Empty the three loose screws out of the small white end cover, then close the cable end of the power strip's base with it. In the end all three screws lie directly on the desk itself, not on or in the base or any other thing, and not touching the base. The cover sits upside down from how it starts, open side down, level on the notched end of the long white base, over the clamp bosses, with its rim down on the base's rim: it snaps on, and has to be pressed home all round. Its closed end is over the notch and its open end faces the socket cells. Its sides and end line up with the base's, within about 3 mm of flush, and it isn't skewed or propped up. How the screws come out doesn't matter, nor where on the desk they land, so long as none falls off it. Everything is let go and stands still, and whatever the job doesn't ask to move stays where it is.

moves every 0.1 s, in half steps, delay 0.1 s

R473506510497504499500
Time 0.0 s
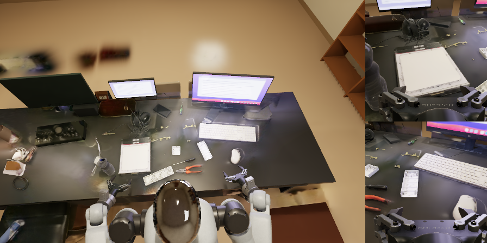C558 R572817354472559576594498535102e578777209 L404815343517557580598499480102e412768195

R445512521494508499500
R422504526497506502500e509522521
R444500520e521506515
R443504515496502500492
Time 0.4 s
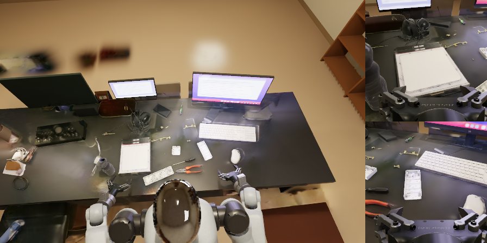C558 R563819358477561576595499530102e580779212 L404815343517557580598499480102e412768195

R438510521494508499492
R418510520494502499494
R441510512e598480568
R444508512496500500495e579498582
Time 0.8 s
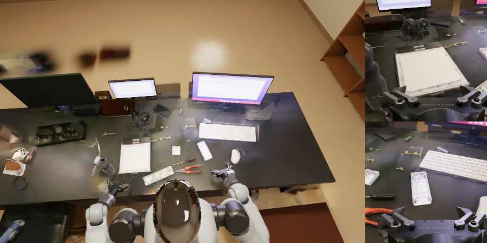C558 R550821362481564574597500525095e599776225 L404815343517557580598499480102e412768195

R438512521494508499495
R422510524494504499500
R441504516e530528590
R448506519497502499500e515532590
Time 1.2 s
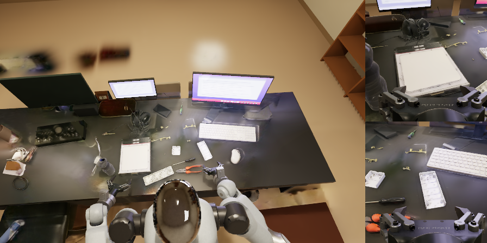C558 R539823366485567573598501520091e608782244 L404815343517557580598499480102e412768195

R440512522494508499500
R425508527496506500500
R444506520e482540583
R446506520497502499492e472538575
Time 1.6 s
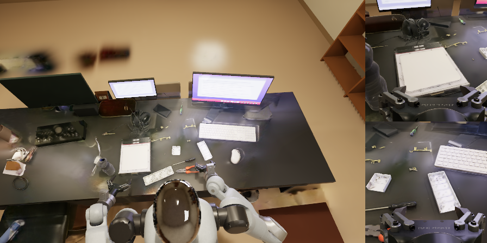C558 R529825370489570571599501514091e605791259 L404815343517557580598499480102e412768195

R443512522494506499492
R425510527496508500494
R448508519497506499500e457532566
R445510519497504502500e459524562
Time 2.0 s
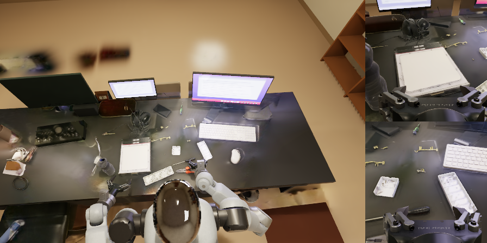C558 R516827374493572569600501509083e593802275 L404815343517557580598499480102e412768195

R444514524494506499500
R428516525494506499500
R450512518e459514555
R451514517497504499500e471504562
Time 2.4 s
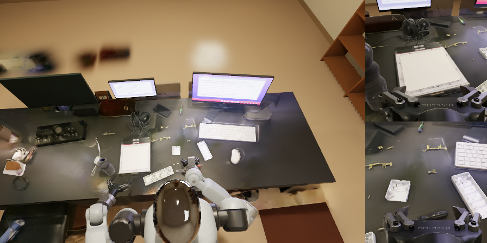C558 R506830378496574567600501505083e581807283 L404815343517557580598499480102e412768195

R447514525496506498500
R431516523496506500500
R454520510494506502500e419522485
R466520510496504500500
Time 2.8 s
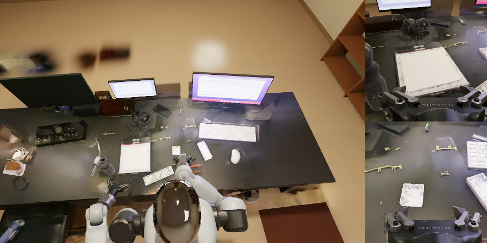C558 R494833383499576565600501501083e565812287 L404815343517557580598499480102e412768195

R469514515497504499500
R468510513497504499500
R476508511
R479506509497502499500
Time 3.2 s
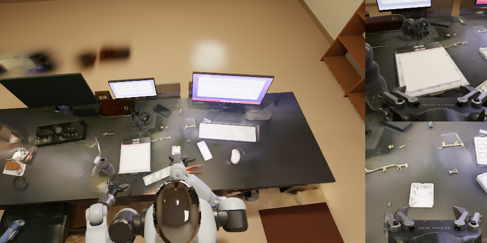C558 R488835385501577564600501498083e557813288 L404815343517557580598499480102e412768195

R484504508
R488504508499502498500
R492502505
R492502505497502499500
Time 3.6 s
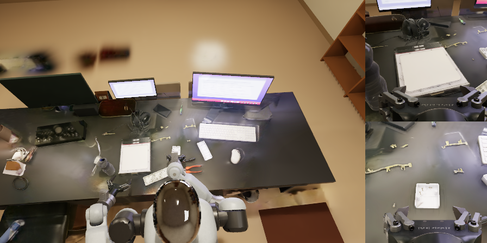C558 R485836386501577564600501497083e553813288 L404815343517557580598499480102e412768195

R492502505
R492502505
R495502503
hold
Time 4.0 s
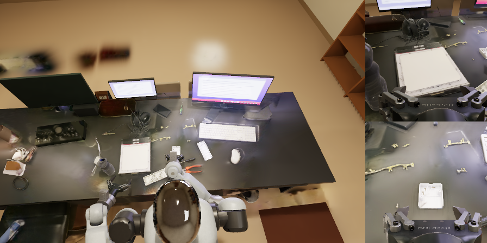C558 R483836387501578563600501497083e550813289 L404815343517557580598499480102e412768195

hold
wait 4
R501520513
R502538525
R507536522e537490538
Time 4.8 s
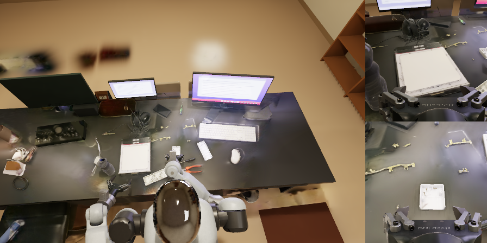C558 R483840389501578563600501497083e551813291 L404815343517557580598499480102e412768195

R507528519500502500495e542488547
R506522520502500499495
R503524515
R501516509e525486536
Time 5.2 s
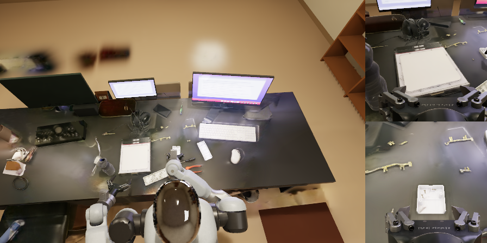C558 R484845393502578563600501496079e557811298 L404815343517557580598499480102e412768195

R501512509e532482546
R504508514
R503512508
R500512504e522484534
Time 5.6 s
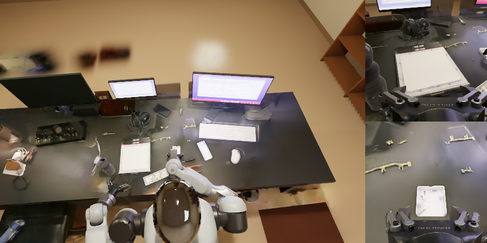C558 R484847395502578563600501496079e560809303 L404815343517557580598499480102e412768195

R500512504e526480540
R505508511
R502510506
R501506502500500500460
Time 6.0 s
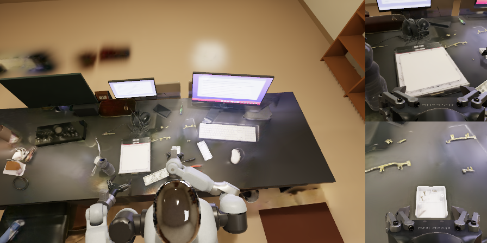C558 R484848396502578563600501496079e563806308 L404815343517557580598499480102e412768195

R500504500500500500460e509492513
R499502498500500500460e509492513
R502502499499500498460
R501502497500500500460
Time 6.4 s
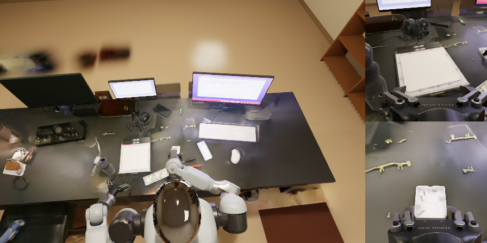C558 R484849396502578563600501496060e564805310 L404815343517557580598499480102e412768195

R500502500500500500460
hold
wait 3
R499472498503492501490
R497442499506482501490
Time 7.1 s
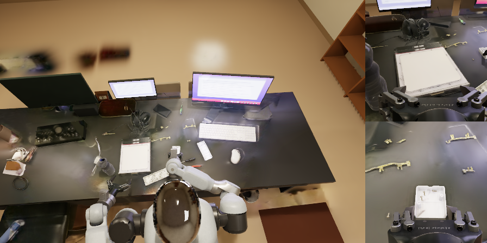C558 R484848395501578563600500498060e566805311 L404815343517557580598499480102e411767195

R499448506506488501490 Le479478497
R499454510508486502490e542470535 Le473472496
R498452508510476501490e563458543 L501502497
R502448518514468500490 L500500500
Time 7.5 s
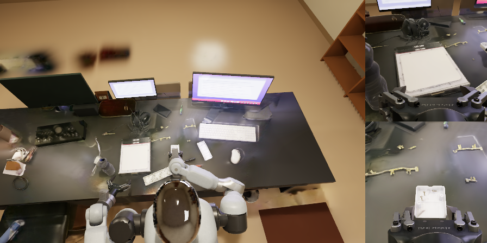C558 R483838396492575566599501512060e574800314 L404815343517557580598499480102e409764194

R497456514514466500490
R503462512514466500490 Le470468498
R499460513514464500490e583424537 Le465462497
R503462515514466500490e582414542 L502504496
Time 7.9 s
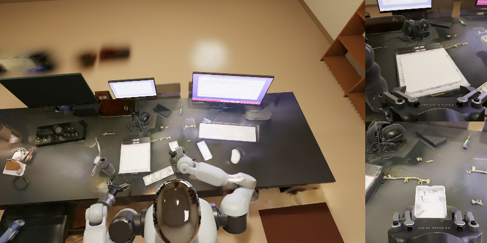C558 R482831398473568567593500538060e589790319 L404815343517557580598499480102e407762194

R504458517516466499490
R504462514514466500490
R501462513514464500490e557424515 Le471470500
R504462514514466500490e551420517 Le467466500
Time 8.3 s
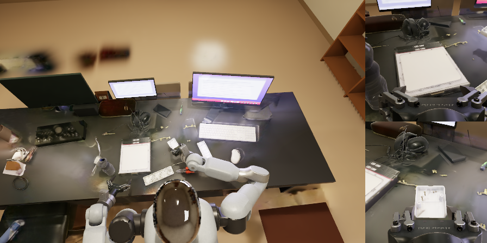C558 R481824399454561564579496561060e602775324 L404815343517557581598499480102e405760194

R504462517516466499490
R506478513532462479490
R508492509548460464490
R498500497561452454490 Le475474502
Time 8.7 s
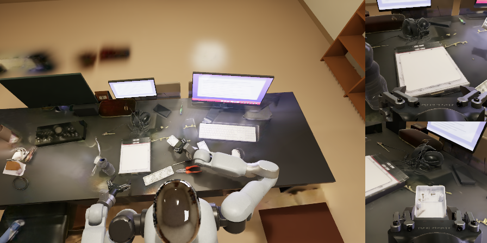C558 R481819402444554563557471577060e609762327 L404816343517557580598499480102e402757194

R501500497570448446490 Le473470503
R501502497572450442490
R503502501574452441490
R499502498574456438490
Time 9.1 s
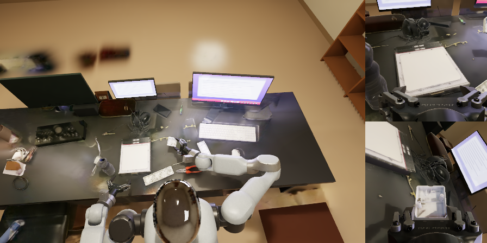C558 R481819401439542567505418556060e608752333 L404816343517557580598499480102e399754194

R500502500577458439490 Le479478504
R498502497564466447490 L525500517502508496500e460486519
R503504501552476455490e481482522 L551502531504516495500
R497498499552476459490e489502509 L559500540505518492500
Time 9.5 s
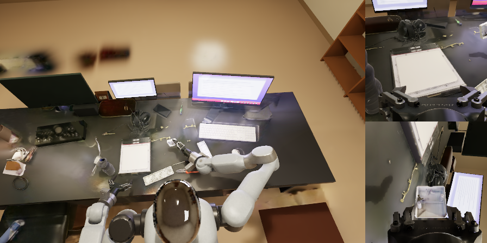C558 R481819401437533570460409506060e605745339 L410815346523555580597497474102e394754197

R501502502530488476490 L535500525504512495500
R501508497529490474490 L535502525504512495500
R494496499548484464490 L549504532503516493500e449510547
R504502502551486460490e509544477 L558500539505518492500e442514558
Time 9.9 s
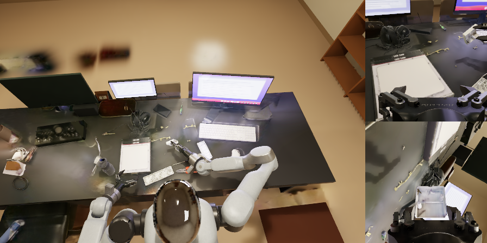C558 R481819401435527571443421478060e604747340 L418815351533552579593494465102e388757203

R507504503530492476490 L532502524502510496500
R502500503530492476490 L532504524502512496500
R501498502544488465490 L548504534506516494500
R498500501549488461490e491512504 L556502540506518494500
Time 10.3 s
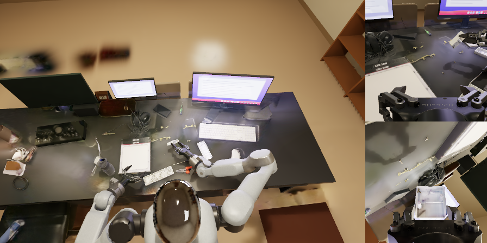C558 R482819402435521573430446453060e604752338 L428815357544549576589492454102e379760213

R499500503530494476490e501522490 L534504523501510494500
R500504500525496479490 L535502525503512493500
R499494503537494472490 L551504531505518492500
R498502501537492469490e501524487 L553502535506518494500
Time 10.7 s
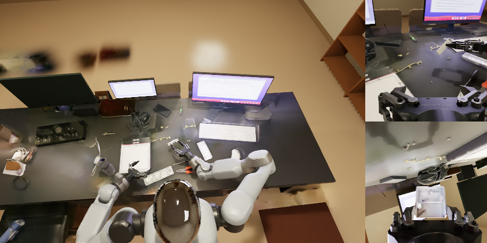C558 R482819402435515574425477438060e603754337 L439815363554544571582489444102e373764224

R501498497522484486490e524524468 L553504530505520492500
R513502499506482501490 L559504529506522491500
R516496506503486501490 L542506525503516493500
R519492497503480501490e536498463 L545506521503520493500
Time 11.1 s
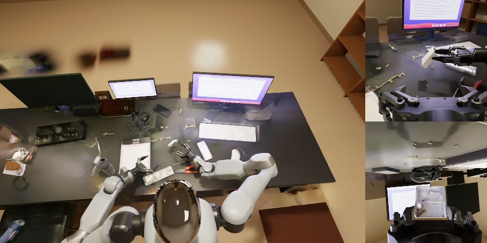C558 R482819400427511567432493427060e606756333 L452815369567537564572488431102e369770238

R525488484504472502490e546500449 L556504524506524491500
R534496494504486502490 L535506521506516494500
R536492489504484502490 L536506519505516492500
R536488467502470503490 L553504523506524491500
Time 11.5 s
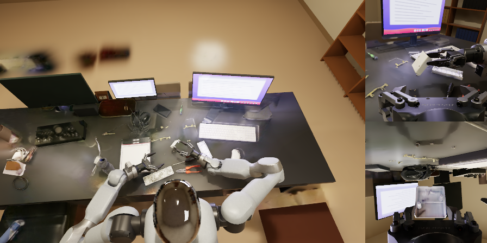C558 R485817395415508552448492415060e614755326 L464815373580530552557487419102e370777251

R540492491503482501490e531500459 L535504521503516493500
R538492490504482500490e527510457 L527506520505516492500
R540486467505470504490 L544504520508524490500
R559488474504470502490 L542504528507526488493
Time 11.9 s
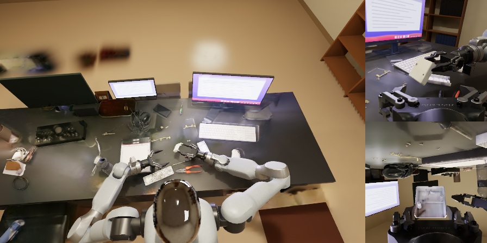C558 R493816388406506533466493406060e619753320 L475814376590522537540488409102e375785264

R558488475506468501490 L533504529505526490493
R554486473507468503490e509512477 L526508529505526490489
R550490478506472501490e506522477 L522508526505524490492
R535496492503484501490 L507510522504512495495
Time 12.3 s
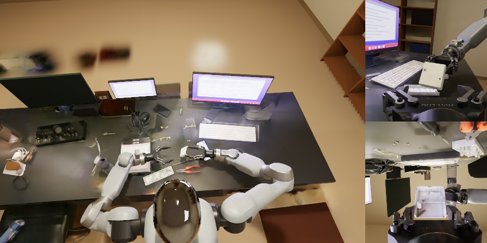C558 R504813380401504509491496401060e621753317 L483813379598513517518490402090e383791281

R515498505 L511510517504514495494
R500498504 L521508510505520492495
R497496502e502520484 L519508514505514492500
R498496501e501524480 L509512511501510494500
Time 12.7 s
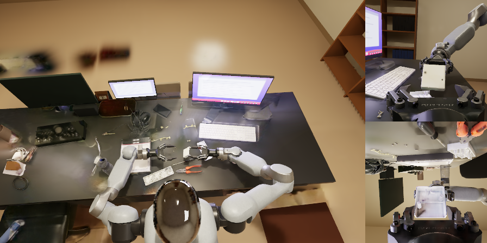C558 R506813381400504507493496400060e621754315 L487814381600508505505494400084e389793292

L510512505500510496500
L510508508502506496500e502486532
R499496503 L506508506502504496500e494482528
L503510505502504499500
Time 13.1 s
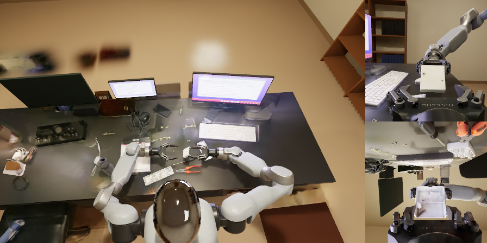C558 R506813381400504507493496400060e621756313 L491814381600505498498495400084e392793298

Re501522480 L503508505501504497500
Re500526478 L505506504501506497500
L503506505501504497500e496484524
L498504508e488484515
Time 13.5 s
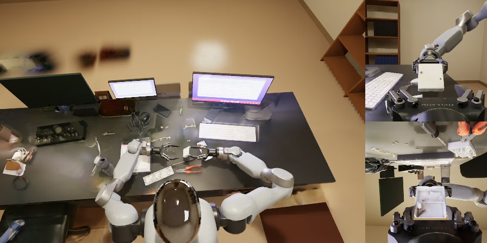C558 R506813381400504507492496400060e621759311 L493814381600502492492497400084e394792303

L492510505
L492506505
L493502504
L493502504
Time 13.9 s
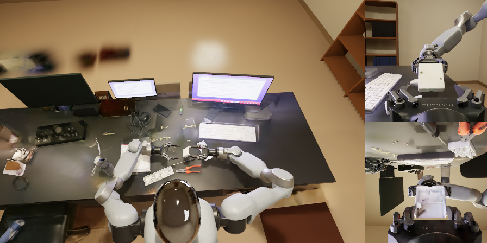C558 R506813381400504507493497400060e621759311 L493815381600503492492497400084e393790304

L497502502
L498502501
hold
hold
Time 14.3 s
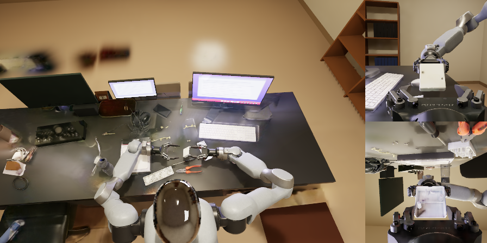C558 R506813381400504507493496400060e621759311 L492816382600503493493497400084e393790304

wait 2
L518500498498500501495
L533498496498500501495
L540496488
L531496489
L523498492e492490510
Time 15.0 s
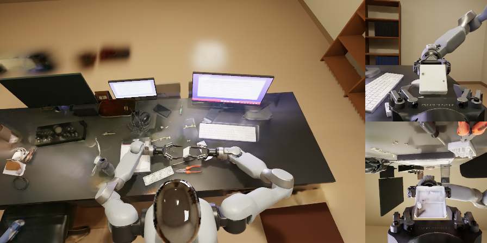C558 R506813381400504507493496400060e621759311 L497815381600503493493496400080e393791304

L520500494e491486513
L517500496
L515496497
L516494499
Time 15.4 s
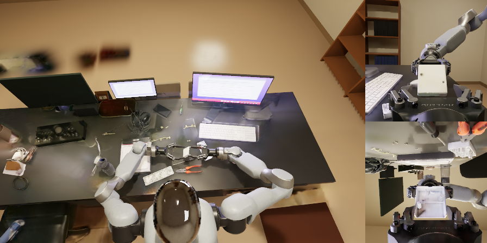C558 R506813381400504507493496400060e621759311 L501816380600503493493496400080e393790305

L518496498
L517498496
L512498497e495490510
L508498497500502500460e492488510
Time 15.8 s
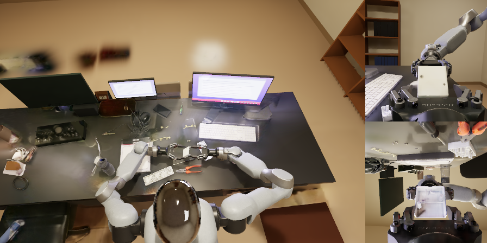C558 R506813381400504507493496400060e621759311 L504816380600503493493495400080e393790306

L502498499501502502460
L500498500501500502460
L502498499500500500460
L502498499500500500460
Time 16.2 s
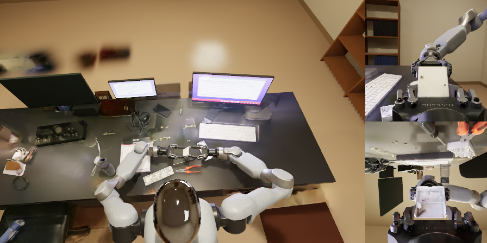C558 R506813381400504507493497400060e621759311 L504816380600503493493496400059e392789307

L502500499500500500460
hold
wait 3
R500502500500502500525
R500500500500502500525
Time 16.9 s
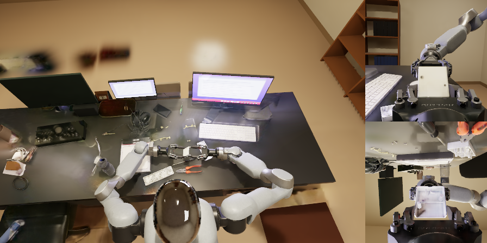C558 R506813381400504508492496400062e621759311 L504816380600503493493496400059e392789307

R501500497500500500521
R501500497500498500507
hold
hold
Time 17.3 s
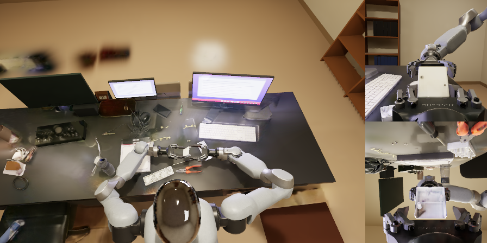C558 R506813381400504507493496400084e622759310 L504815380600503493493496400059e392788306

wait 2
R528496499 L472504494499496513490
R559494495 L443508489496490524490
R549502502 L457500492501492516490
R544500502500502500509e510504472 L467502478501494516490
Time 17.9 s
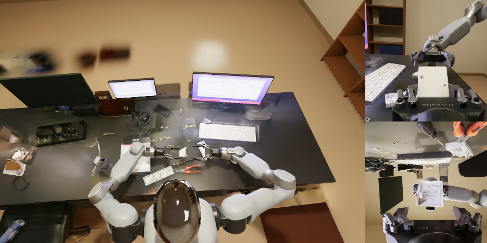C558 R513812381400504508492497400084e623758308 L496817379599514498499494400059e383784301

R552492493500500500509e512506466 L453512468498490523490
R550496501499502498506 L455510474500492519490
R548494500500502500511 L463506469499494517490
R552492495500500500510 L451512465498490523490
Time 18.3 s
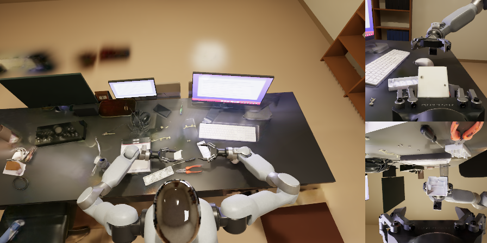C558 R521811380400503507493496400094e625758304 L488819375596527503506492400059e375778295

R551498498499500498507 L456512472499492520490
R527498502e503508482 L462508467499494520490e467470460
R506500498e499514484 L448514464498490523490e463460450
L456508472500492519490
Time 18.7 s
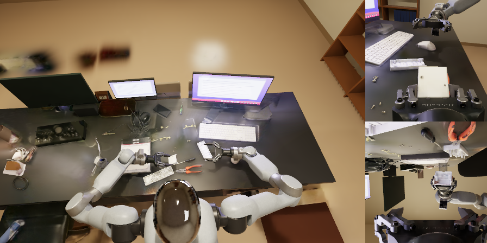C558 R528809380400503507492496400101e626757301 L476823368589544511516491402059e366770285

L459508469499492520490
L450514466498490523490
L457510470499492520490
L461510468499492520490
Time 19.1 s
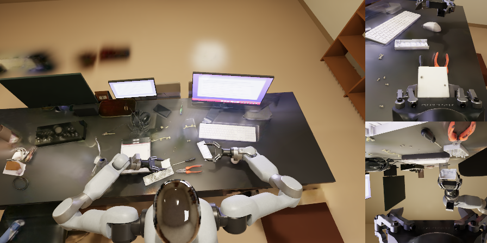C558 R528810380400503507492496400101e626758300 L467826362581557515524493403059e359759277

Re498514489 L450512466498490523490
Re499516487 L459510469497492518490
L461510468499494517490
L448518464499492520490
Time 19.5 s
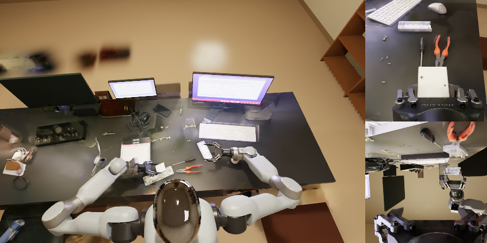C558 R528810379400503507493496400101e626759299 L458829357571567519530495405059e355750272

L458514472498494516490
L461514473498496511490
L455518474499494513490
Re498514489 L455518474499494513490
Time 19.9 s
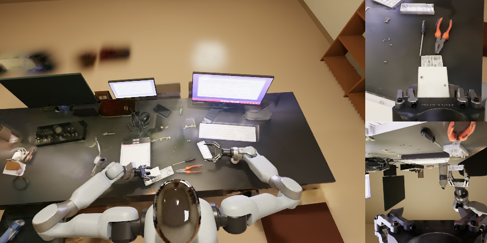C558 R528810379400503507493496400101e626760299 L446833351561576522537498407059e353739268

Re497516488 L481508481499498506490
L484508486498498504490
L480510487499498506490
L476510489
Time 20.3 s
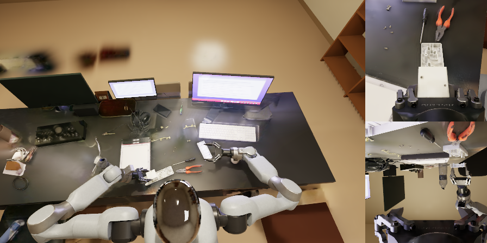C558 R528810379400503507493496400101e626761298 L442835347557579522539498408059e352733267

L484506489500498504490
L483506492
L489504490
Re496512491 L490504495499500503490
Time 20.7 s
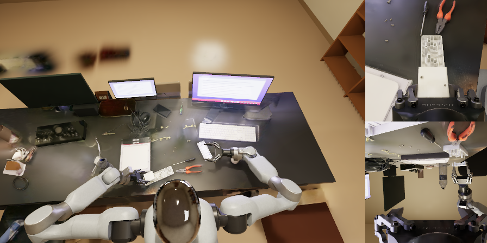C558 R528810379400503507493496400101e625762297 L439836346555580523539499408059e352730266

Re498514489 L488506496
L488504496500498504490
L488504496
L495502496
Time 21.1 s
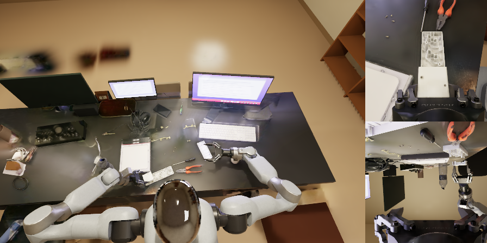C558 R528810379400503507493496400101e625763297 L437837345553582523540500408059e352729265

hold
hold
hold
hold
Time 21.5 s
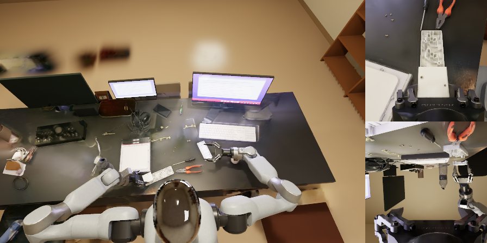C558 R528810379400503507493496400101e625763296 L437838345553581523540500408059e352728265

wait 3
L500504500
L499510498
L501514497
L502514499
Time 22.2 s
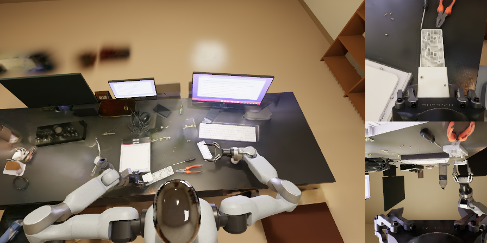C558 R528810379400503507493496400101e625763296 L437839344553582523540500408059e352729265

L502512499
L500512500
L500514500500502500490
L500512500
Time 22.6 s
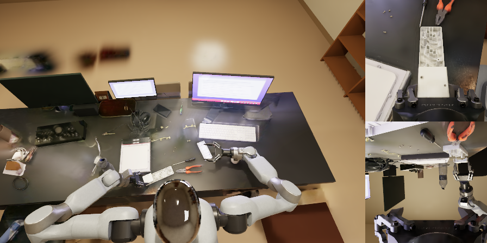C558 R528810379400503507493496400101e625763296 L437841344553582523540500408059e352730266

L500510500
L502512499
L502514499
L500510500
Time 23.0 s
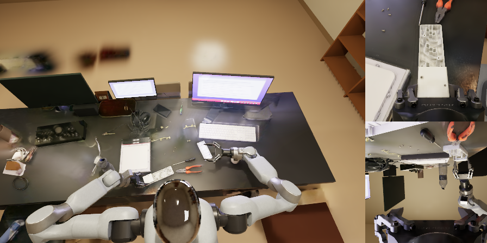C558 R528810379400503507493496400101e625763296 L437843344553581523539500408059e352732266

L500510500
L501510502
L500500500
L500500500
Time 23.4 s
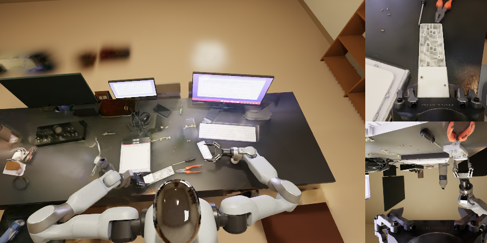C558 R528810379400503507493496400101e625763296 L437844344554581523539500408059e352733266

hold
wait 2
L500504500
L500506500
L500508500
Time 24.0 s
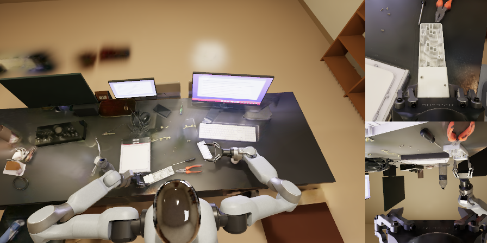C558 R528810379400503507493496400101e625763296 L438844344554581523539500408059e352734266

L497510499
L494510499
L500500500
L500500500500500500490
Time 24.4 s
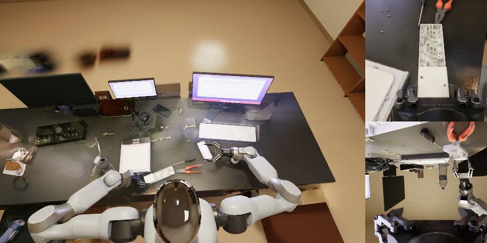C558 R528810379400503507493496400101e625763296 L438844344554581523539500408059e352734266

hold
hold
hold
hold
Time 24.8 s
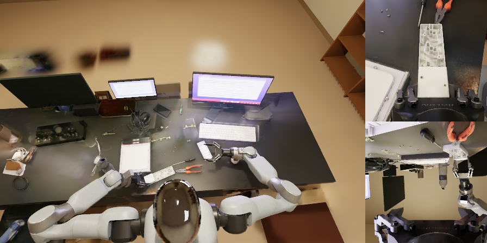C558 R528810379400503507493496400101e625763296 L438844344554581523539500408059e352734266

L497502499500500500521
L497502499500500500521
L498500501500500500518
L501498502500500500506
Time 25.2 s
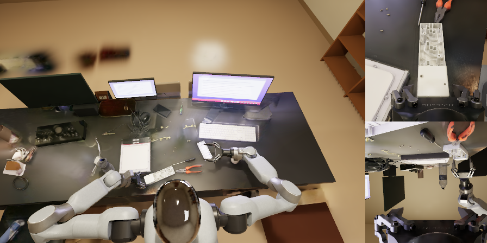C558 R528810379400503507493496400101e625763296 L438845344554581523539500408079e352734266

hold
hold
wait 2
L491474497
L480450491
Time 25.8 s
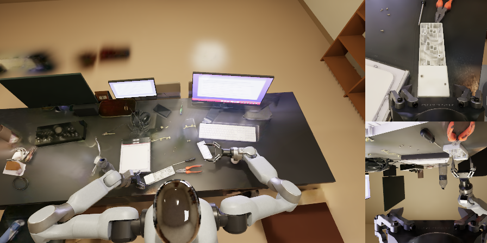C558 R528810379400503507493496400101e625763296 L438844344554581523539499408080e352732266

L478432492504500495510
L484426489505502492510
L481424489505502492519
L486418490503500491514
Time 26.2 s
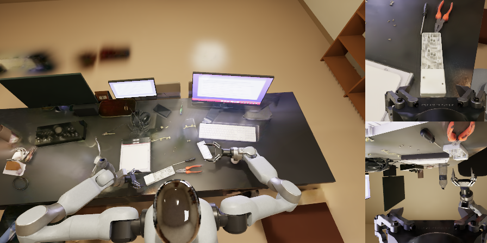C558 R528810379400503507493496400101e625763296 L433827343558578525539500408093e353715263

L492454491501500494508
L500488496
L504502495
hold
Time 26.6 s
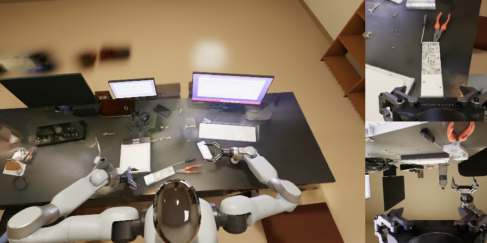C558 R528810379400503507493496400101e625763296 L431822342560576525539500408101e354706261

hold
hold
hold
hold
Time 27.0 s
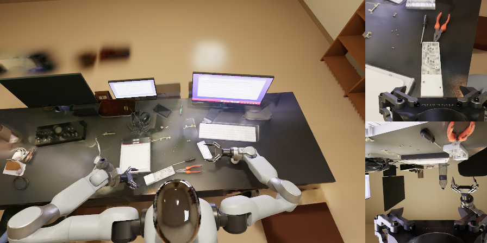C558 R528810379400503507493496400101e625763296 L431822342560576525539500408101e354706261

hold
hold
hold
hold
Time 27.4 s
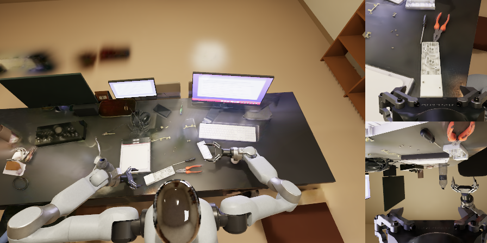C558 R528810379400503507493496400101e625763296 L432822342560576525539500408101e354706261

hold
hold
hold
hold
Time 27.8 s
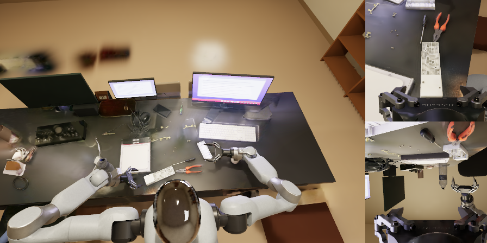C558 R528810379400503507493496400101e625763296 L432822342560576525539500408101e354706261

done
